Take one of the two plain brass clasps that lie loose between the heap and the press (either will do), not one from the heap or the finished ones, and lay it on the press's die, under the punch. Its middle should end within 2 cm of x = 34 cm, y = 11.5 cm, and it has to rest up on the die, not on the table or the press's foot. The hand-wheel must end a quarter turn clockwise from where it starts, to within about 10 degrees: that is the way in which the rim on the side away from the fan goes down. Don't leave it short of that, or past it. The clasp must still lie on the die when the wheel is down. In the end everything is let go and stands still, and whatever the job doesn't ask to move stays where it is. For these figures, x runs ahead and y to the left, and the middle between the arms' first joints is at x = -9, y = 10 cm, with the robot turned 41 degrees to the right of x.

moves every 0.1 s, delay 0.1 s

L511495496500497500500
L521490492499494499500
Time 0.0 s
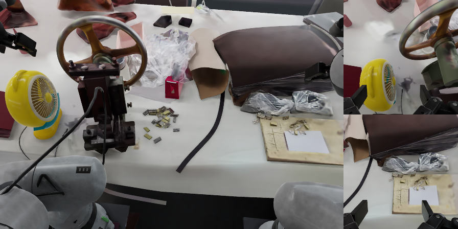C552 R609621373504588548600498495089e582574224 L391616393502587550599503490088e435563248

L533484487498491499500
L541481482498489499500
L544478478499488498500
L533484481500490498500
L533486480500490498500
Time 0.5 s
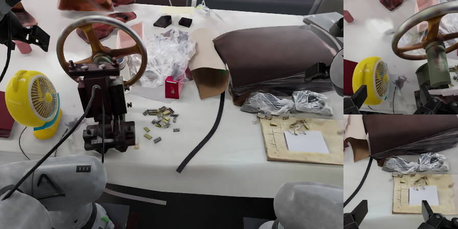C552 R609621373504588548600498495089e582574224 L403610391497588548600503500088e440566245

L536487480499489497500
L542486479499488497500
L534488483499490498500
L535489483500490498500
L538490484500489498500
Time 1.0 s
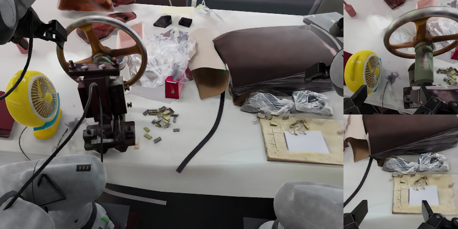C552 R609621373504588548600498495089e582574224 L416606387493588547599502510088e445572240

L543490484500489498500
L536491486500491499500
L537492487501491499490
L539493487502491498490
L545494487502490498493
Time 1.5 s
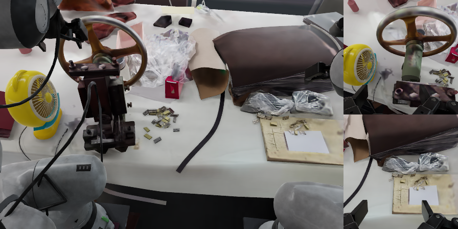C552 R609621373504588548600498495089e582574224 L430604383489588546598502520082e449576237

L537495489501492499500
L539497489501492499494
L542498490502493499493
L548499490502492499494
L540499491502494499500
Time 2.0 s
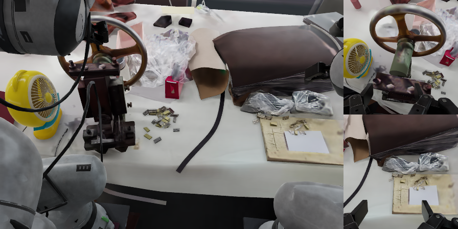C552 R609621373504588548600498495089e582574224 L445603381484587547596502529072e453580235

L541500491502494499494
L543502491503493499494
L548503490503492499495
L540503491502493499500
L540507492503493500493
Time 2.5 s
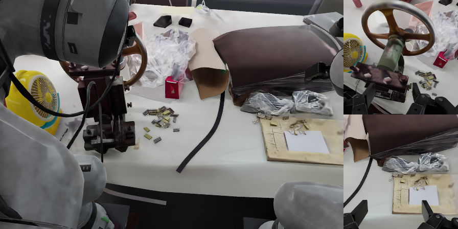C552 R609621373504588548600498495089e582574224 L460605380480585548593502536066e456583234

L540511493504493500493
L544515493505492501493
L535512495504493501500
L532517498506493501493
L530522501507492501493
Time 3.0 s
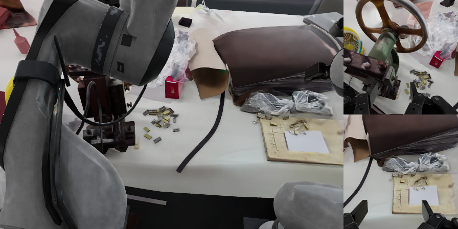C552 R609621373504588548600498495089e582574224 L474611379474583549591503542058e460585233

L531528504509491502495
L523523504508493502500
L515528507509493503495
L510532509510493503495
L509538511511492503495
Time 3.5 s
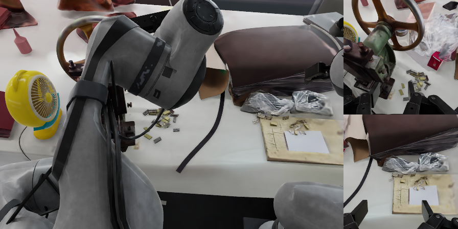C552 R609621373504588548600498495089e582574224 L484622379467579552587504549049e464589233

L506531509510493503500
L502531510510494503500
L499533511511494503500
L499538512511494504500
L497531511510495503500
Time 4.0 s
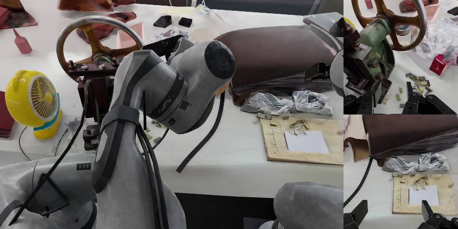C552 R609621373504588548600498495089e582574224 L487636381460573556584504555046e469594232

L497531512510495503493
L497533513511495503493
L497538514511494504495
L497530512510495504500
L497530513510495504500
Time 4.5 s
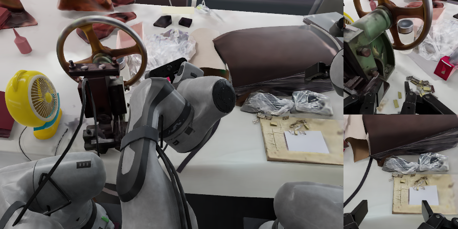C552 R609621373504588548600498495089e582574224 L486652384453565559580504559039e474599233

L498532514510496503500
L499538514511495504500
L499531513510496503500
L499532513510496503494
L500533514509497503494
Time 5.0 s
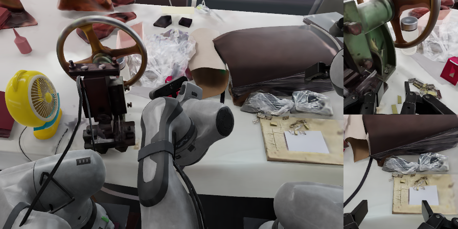C552 R609621373504588548600498495089e582574224 L485666386446558561577504564039e481606235

L500539515509497503500
L500531514508497502500
L499533514508497502500
L498535514507498501500
L497541514507499501500
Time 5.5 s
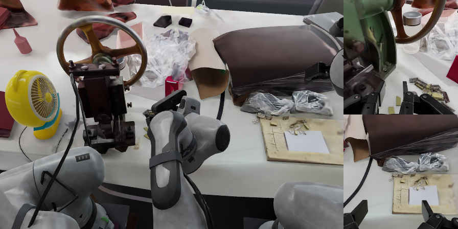C552 R609621373504588548600498495089e582574224 L483680389442552563575503567033e487614237

L497533513506499501500
L496532513506499501500
L496530513505500500500
L497530512504500499500e514518512
L497528511504500499500e513515512
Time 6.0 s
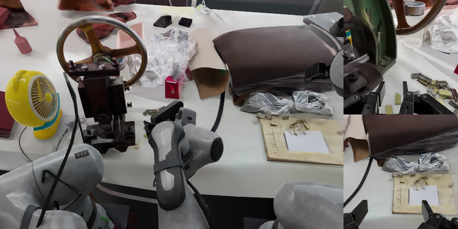C552 R609621373504588548600498495089e582574224 L480693391440548564574503567033e492620241

L498524510504500499500
L500517509503500499500
L501514508503500499500
L502512507503500499500
L502512507503500499500
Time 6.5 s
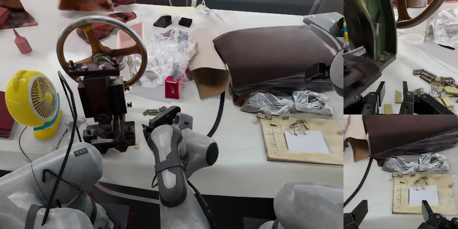C552 R609621373504588548600498495089e582574224 L478700392439547564574503568033e495622244

L501513507503500499500e507508507
L501513508504501498500e507508507
L500513508503501499500
L500511507503500499500
L501507506
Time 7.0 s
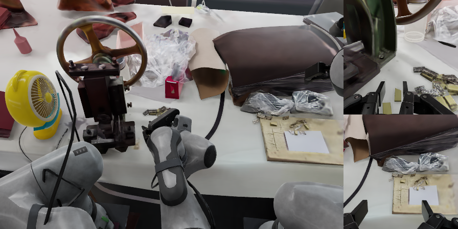C552 R609621373504588548600498495089e582574224 L477703393440547564574502568033e496623245

L503505506
L504503506
L504503506
L503502505
L503502506
L502502506
L502502506
L502502506
L503502505
L503502505
L502502505
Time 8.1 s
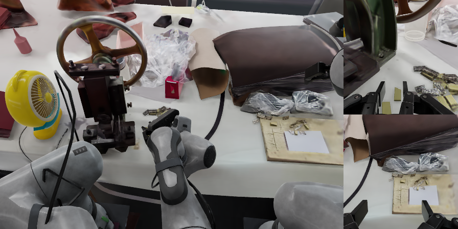C552 R609621373504588548600498495089e582574224 L477704393440547564573501568033e497624246

L502502505
L501502505
L502502505
L502501504
L502501504
L502501504
L502501504
L502501504
L501501504
L500501503
L500500502
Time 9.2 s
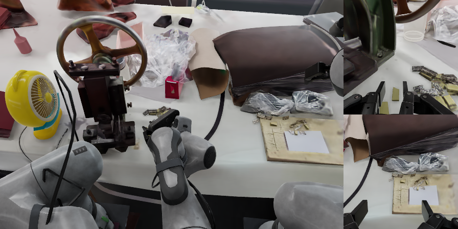C552 R609621373504588548600498495089e582574224 L478705394440547565574500568033e497625246

hold
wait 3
L499503501
L498506502500502500500
L497510502
L497512501
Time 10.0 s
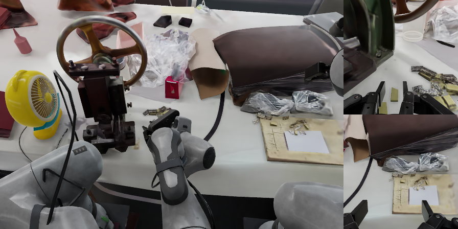C552 R609621373504588548600498495089e582574224 L478706394441546566574500567033e498625246

L497510500
L499509500
L500509500e504500505
L501509501e504499505
L501509501
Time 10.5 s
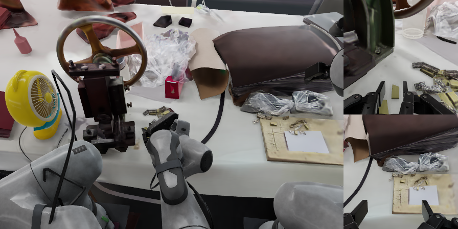C552 R609621373504588548600498495089e582574224 L477710394441546567575500566033e498627247

L500508500
L501506500
L501504500
L501502500
hold
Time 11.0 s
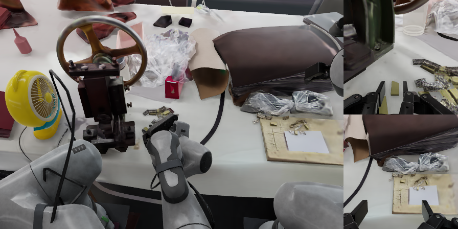C552 R609621373504588548600498495089e582574224 L477712394441546566575500567033e499627249

hold
hold
L500501500500500500467
L500501500500500500467
L500501500500500500470
L499501499499500500481
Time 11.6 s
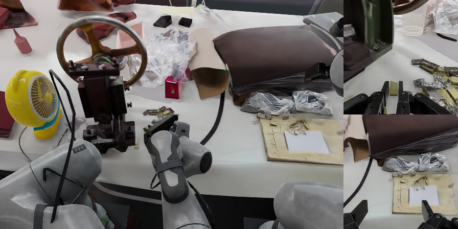C552 R609621373504588548600498495089e582574224 L477712395441546567575499566016e500627249

L499501498499499500488
L499501498499499500488
L499501498499499500488
L499501498
L499501498
L499501498
L499501498
L499492498
L499482498499498500490
L501469498500490501490
L502458497500483501490
L505455494500478502490
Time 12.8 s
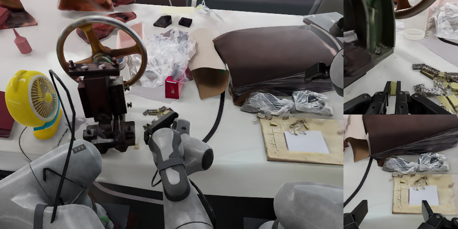C552 R609621373504588548600498495089e582574224 L476708395437545564571500570013e500626250

L508456493501476502490
L506461492502475504490
L505464492503475506490e518494528
L503466492504475508490e520496532
L503467492505475510490
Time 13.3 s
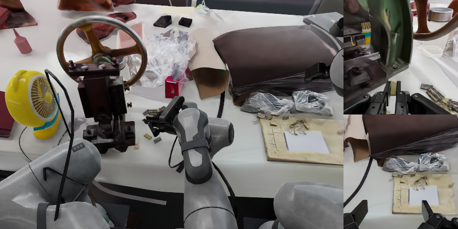C552 R609621373504588548600498495089e582574224 L477693393419540542547501588013e504623255

L502469489504475510490
L501470486504476510490
L496475483504477510490e514499532
L491479479503479510490e512498529
L493487483502485507490
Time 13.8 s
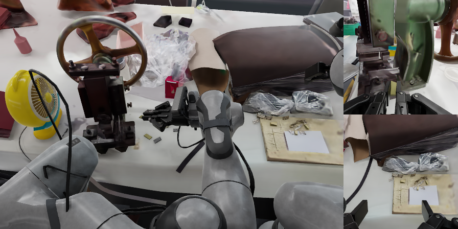C552 R609621373504588548600498495089e582574224 L476682388405528516517500599013e510622268

L496494486500490504490
L499497488500495502490
L501498488499497501490
L501498489e499488501
L501498489499498501490e499487501
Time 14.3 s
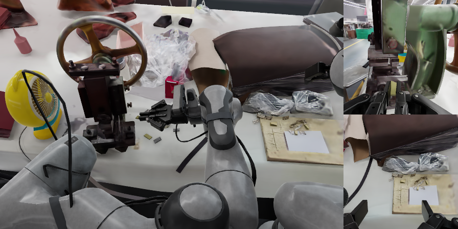C552 R609621373504588548600498495089e582574224 L473680386403523507507499600013e512623273

L493500484499495501490
L486502478498492501490
L479504478498491501490
L475505480498493500490
L476505482498494499490
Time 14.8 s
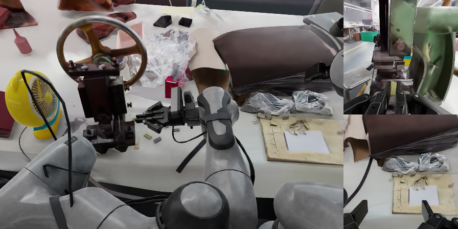C552 R609621373504588548600498495089e582574224 L469681383402520502501498600013e512623274

L480504483498496498490
L485505486498497497490
L488506488498499497490
L490507490498500496490
L491508491498500496490e497484495
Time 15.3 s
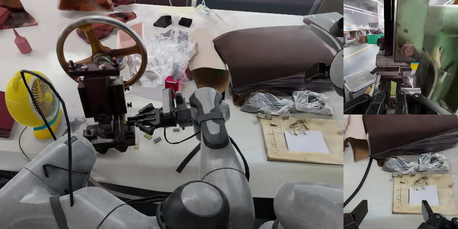C552 R609621373504588548600498495089e582574224 L462681380402517497497498600013e512623274

L491508491498500496490
L491507490499500496490
L492506491499500496490
L495505492499501496490
L498505492498501496490
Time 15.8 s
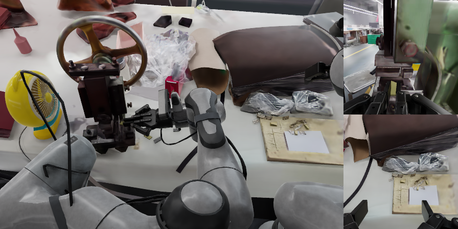C552 R609621373504588548600498495089e582574224 L459682380402517497496498600013e512622274

L500505492498501496490
L500504491498501496490
L500504492498501496490
L500504492499501497490
L500504492499501497490
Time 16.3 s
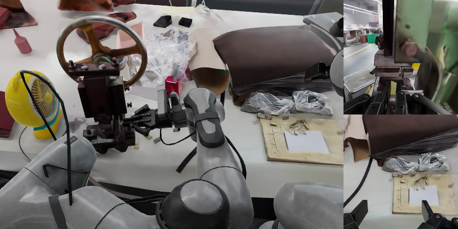C552 R609621373504588548600498495089e582574224 L458682380402518497496499600013e512622274

L500503492499501497490
L500503492499501497490
L500503492499501497490
L500503492499501497490
L500503492498501497490
L500503493499500497490
L500503494499500497490
L500502496
L500502497
L500502498
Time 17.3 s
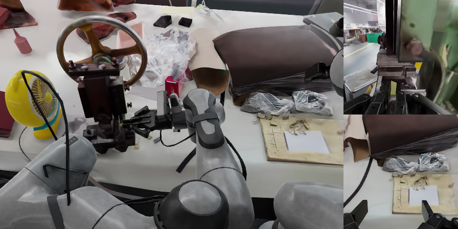C552 R609621373504588548600498495089e582574224 L458683378402519497497499600013e512620273

L500502498
L500502498
L500502498
L500502498
L501502498
L501502498
L501502498
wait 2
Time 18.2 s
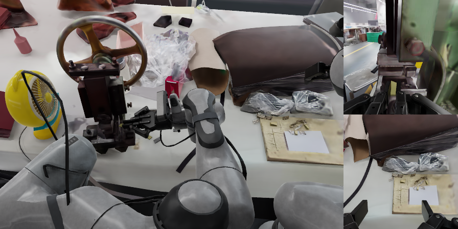C552 R609621373504588548600498495089e582574224 L458683378402520497497500600013e512619272

hold
hold
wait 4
L497499500
L494500500
L490500499
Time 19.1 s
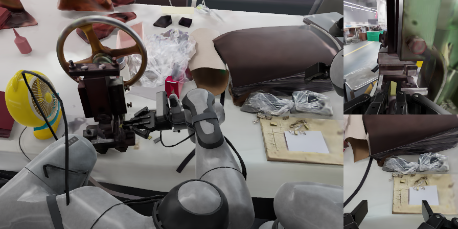C552 R609621373504588548600498495089e582574224 L458683378402521497497500600013e512619272

L488501498
L487501498
L487501498
L490501498
L491502498
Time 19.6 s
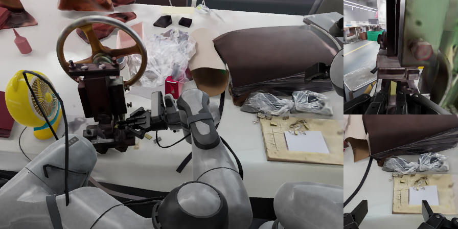C552 R609621373504588548600498495089e582574224 L454683377402521497496499600013e511619271

L492502498
L493502498
L493501498
L493501498
L494501498
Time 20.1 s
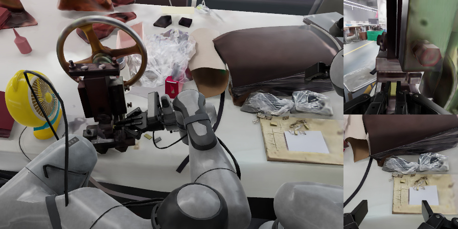C552 R609621373504588548600498495089e582574224 L451683377402521497496498600013e511619271

L494501498
L496501499
L498501499
hold
hold
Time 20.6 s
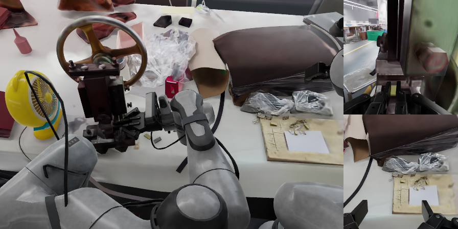C552 R609621373504588548600498495089e582574224 L450683376402521497496498600013e511619270

hold
hold
hold
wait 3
L499500501499500500514
L499500501500500500513
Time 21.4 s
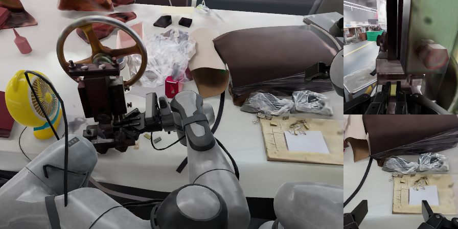C552 R609621373504588548600498495089e582574224 L450684376402521497497500600013e511619270

L500500501500500500513
hold
hold
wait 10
L511498501
L522497501
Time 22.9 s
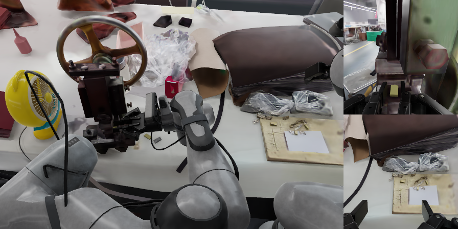C552 R609621373504588548600498495089e582574224 L450684376402521497497500600026e511619270

L535493503500499499500
L543487502501498498500
L535486502501497498500
L540476509501495492505
L545467514500493486505
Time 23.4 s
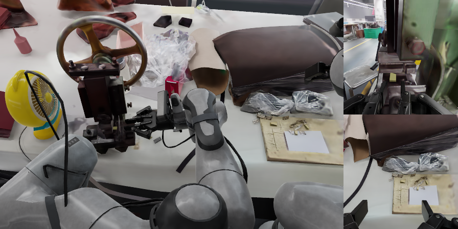C552 R609621373504588548600498495089e582574224 L461682378403524500499499600026e511617271

L545457521500491480508
L543451524499491475505e500452534
L530447526499491473509e495446533
L520445527499492472500
L508444527499493472507
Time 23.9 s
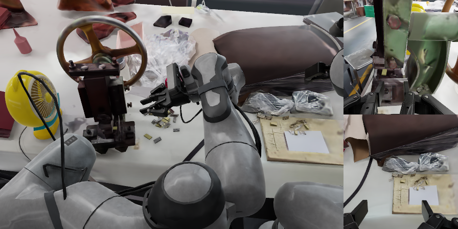C552 R609621373504588548600498495089e582574224 L476666389412547497494497600038e511607278

L501443527498495472500
L496442528498496472506
L494442530499497472500e476444529
L493443532500497472507e474447531
L492443533500498472500
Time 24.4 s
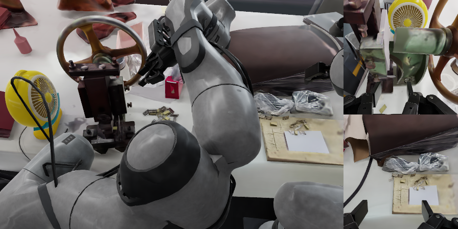C552 R609621373504588548600498495089e582574224 L475643401433574495489497599047e505588286

L488445533500498473506
L486447532499498473500
L481452531499498472505
L477455530498498472500
L471460528498499472500
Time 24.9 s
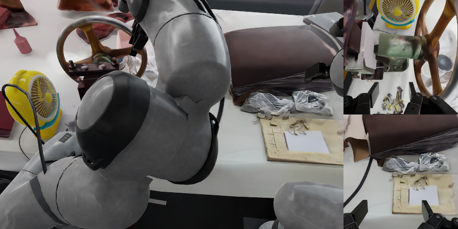C552 R609621373504588548600498495089e582574224 L468624414460592498487497599055e494572297

L466463527498499472500
L465469524498499473500
L465474521498499475500
L470479516498500478500
L470482514498500480500
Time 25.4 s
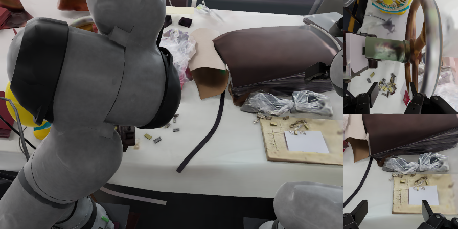C552 R609621373504588548600498495089e582574224 L453613424490600499484499599056e477559308

L468484514498500481500
L466485513498500481500
L464486514498501481500
L463486515498501480500
L463485515498501480500
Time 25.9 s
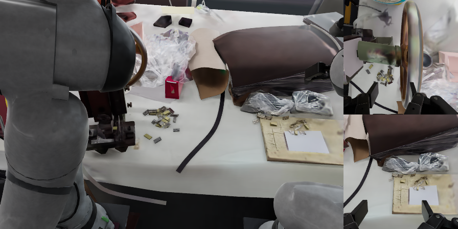C552 R609621373504588548600498495089e582574224 L439609430512599499483503599056e459552316

L465487512498501482500
L471485507499501485500
L473483506500500485500e469502518
L477484503500500489500e493506519
L477491504499500491500
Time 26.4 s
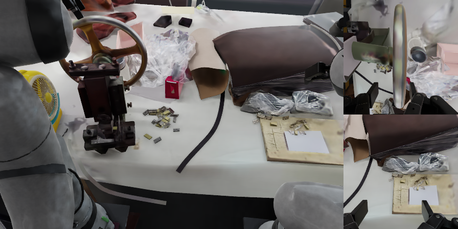C552 R609621373504588548600498495089e582574224 L427607435535594500484506598056e438550322

L478510503499501492500
L479524503498501493500
L483526502498501496500
L491527500498501498500
L498524499
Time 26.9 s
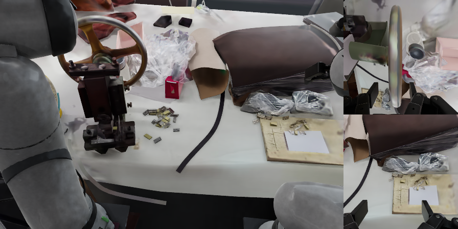C552 R609621373504588548600498495089e582574224 L420610436547588502484507598056e438552328

L502521499499501499500
L502517501
L502514501
L502512502
L503510502e507501501
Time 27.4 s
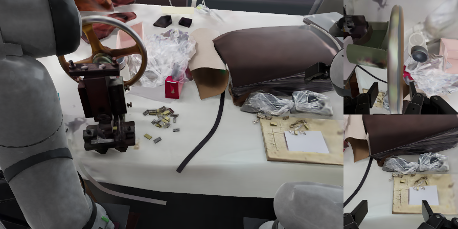C552 R609621373504588548600498495089e582574224 L421617436548588500485509598056e439552329

L503510501
L502510501
L500510501
L498507501501500501460
L497505501501500501460
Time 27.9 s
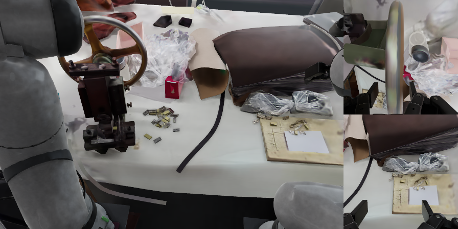C552 R609621373504588548600498495089e582574224 L423620436548588500485509598055e440552329

L496503501501500501460
L496502501501500501460
L497501501501500501468
L497501497499501501477
L497501497499501501477
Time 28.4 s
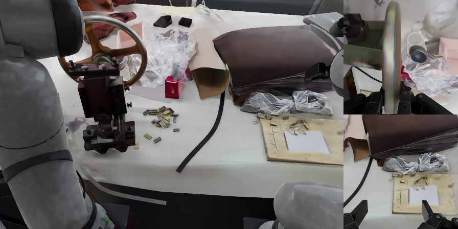C552 R609621373504588548600498495089e582574224 L423620437548588501484507598024e440552329

L497501497499501501477
L497501497
L497501497
L497501497
L497501497
L497501497
L497501497
L497501497
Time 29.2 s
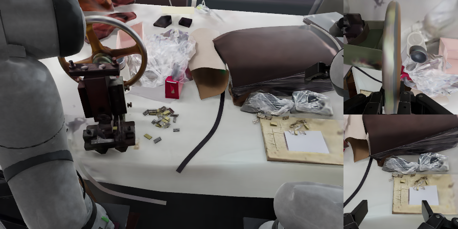C552 R609621373504588548600498495089e582574224 L423620437548588501484507598024e441552329

L498501497
L498501497
L498501497
L498501497
L498501497
L498501497
L498501497
L498501497
L498501497
L498501497
L502499499499501503490
L507498501499501506490
L514496502498501512490
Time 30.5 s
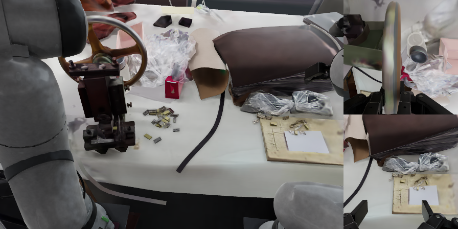C552 R609621373504588548600498495089e582574224 L423620437547588501485507599024e442552329

L520494503497501517490
L528492504496501521490
L534492505496500523490
L537494505496500524490
L537496505497500524490
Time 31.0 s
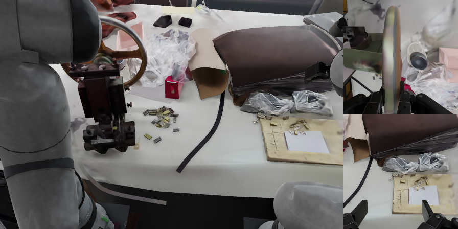C552 R609621373504588548600498495089e582574224 L429619438526597496486508599024e448553328

L537499505497500524490e544513502
L537501505497500524490e546516504
L538503504497500524490
L538505504497500525490
L538508504497500525490
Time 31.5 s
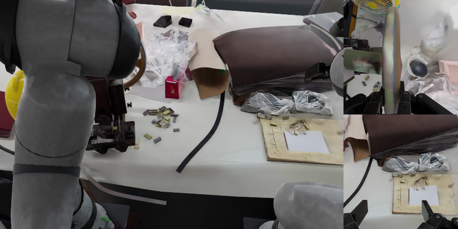C552 R609621373504588548600498495089e582574224 L440619440494599491487508599024e464558329

L538510504497500525490
L537513503497500524490
L536515503497499524490
L534517502497499524490
L533519502497499524490
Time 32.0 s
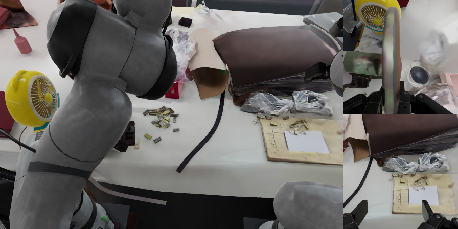C552 R609621373504588548600498495089e582574224 L450622441461591487487508599024e480569332

L532522502497499524490
L530523501497499524490
L528525501498499524490
L526525500498499522490e526543511
L520521500499499516490e518533509
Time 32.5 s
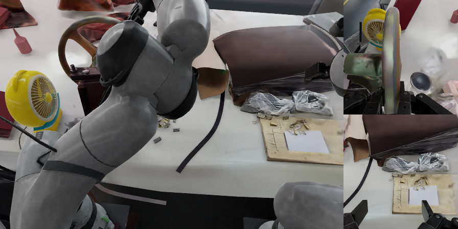C552 R609621373504588548600498495089e582574224 L459629442434573485487509599024e492583335

L517519499500498513490
L514517499500498510490
L512516499500498508490
L509512499501498505490
L508511499501498504490
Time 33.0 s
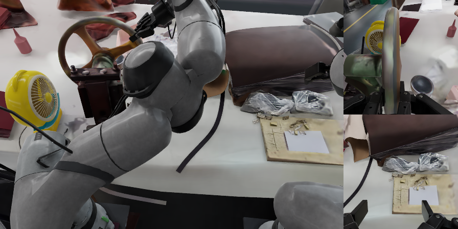C552 R609621373504588548600498495089e582574224 L464634442420558484487509599024e499595338

L508511499501498503490
L508512499501498504490
L507510499502498502490
L507511499502498503490
L507511499502498503490
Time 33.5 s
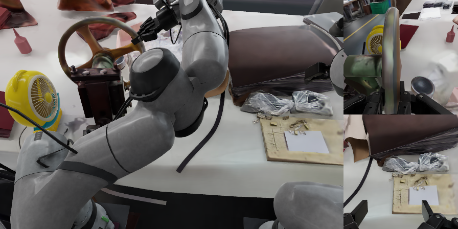C552 R609621373504588548600498495089e582574224 L465637442415551484487510599024e500600339

L506509499502498501490
L505507499502497500490
L504506499502497498490
L503505499503497497490
L503504499503497497490
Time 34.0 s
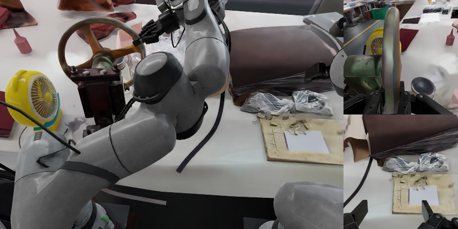C552 R609621373504588548600498495089e582574224 L466638442413547484487510599024e501603339

L503504499503498496490
L503504499503498496490
L503504499503498496490
L503504499503498496490
L503504499503498496490
L503504499503498496490
L503504499503498496490
L503504499503498496490
L503504499502498497490
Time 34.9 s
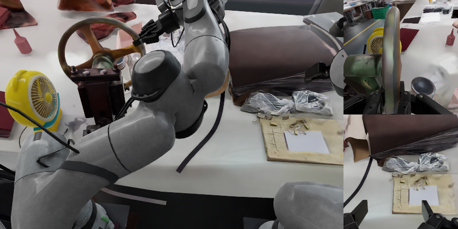C552 R609621373504588548600498495089e582574224 L466638442413547483486509599024e501602340

L503504499502499497490
L503503499
L503503499
L503503499
L503503499
L503503499501499499530
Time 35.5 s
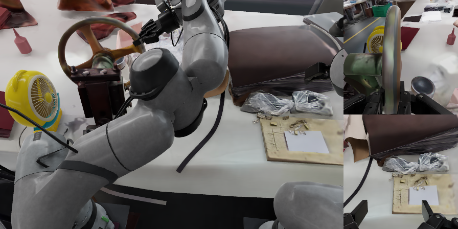C552 R609621373504588548600498495089e582574224 L466638442414548483485508599024e500601340

L503503499501499499530
L503503499501499499530
L503502503501501498520
L502500506502502498510
L502499506
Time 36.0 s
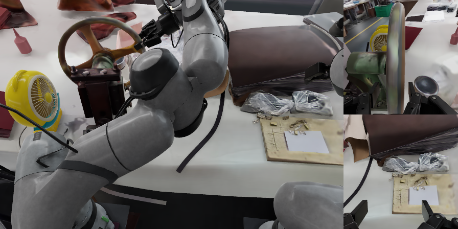C552 R609621373504588548600498495089e582574224 L466639440415548481483509598053e500601340

L502499506
L502499506
L502500506
L502500506
L501501505
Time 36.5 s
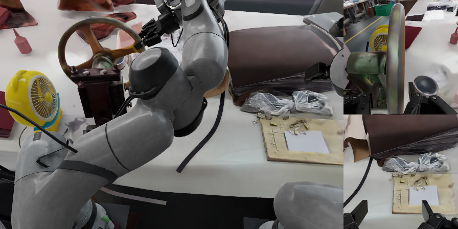C552 R609621373504588548600498495089e582574224 L467639441415549481484509598053e500600340

L501501504
L507495503
L513488503
L521479504
L526472504
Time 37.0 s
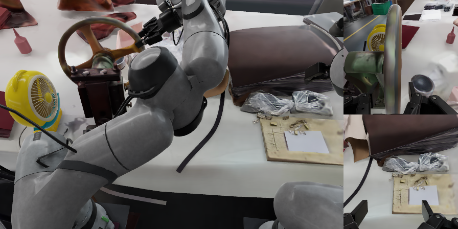C552 R609621373504588548600498495089e582574224 L468637442415550484486507599053e499600340

L525472505
L522476506
L514486505
L507494504
L503501502497500502500
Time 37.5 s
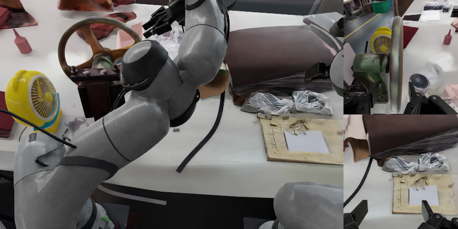C552 R609621373504588548600498495089e582574224 L476628444416552484485506599053e495600346

L503503500497500502500
L503504499497500503500
L502504499497500503500
L502504499498500503500
L501504499498500503500
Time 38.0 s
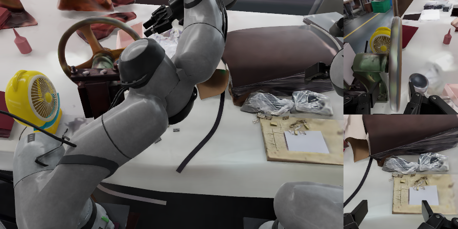C552 R609621373504588548600498495089e582574224 L476627444416552484485506599053e494601348

L501504499498500503500
L501504499498500503500
L501504499498500503500
L501504499498500503500
L501504499498500503500
L500502500498500502500
hold
L499499501
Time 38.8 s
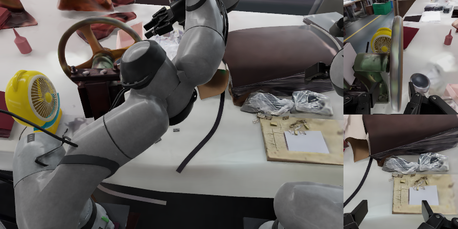C552 R609621373504588548600498495089e582574224 L477629444415550483485507599053e494602349

L499497501
L499497501
L500497500
L500497500
L500498500
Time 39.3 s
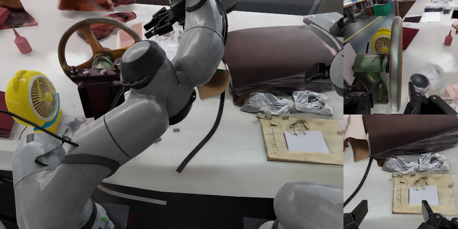C552 R609621373504588548600498495089e582574224 L477629444415550483485507599053e494603350

L499498500
L499498500
L499498500
L499498500
L499498500
L499498500
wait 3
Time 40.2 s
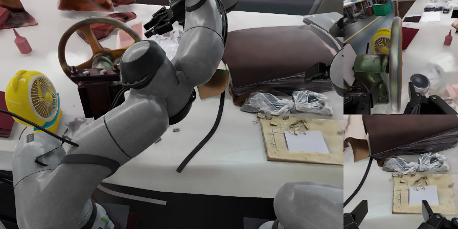C552 R609621373504588548600498495089e582574224 L477628444415550483485508599053e493603350

hold
hold
hold
hold
hold
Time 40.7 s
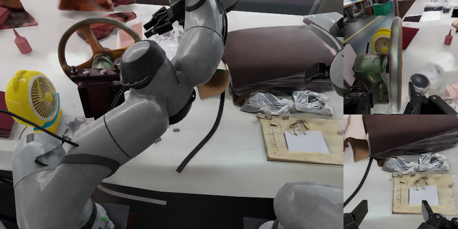C552 R609621373504588548600498495089e582574224 L477628444415550483485508599053e493603350

done
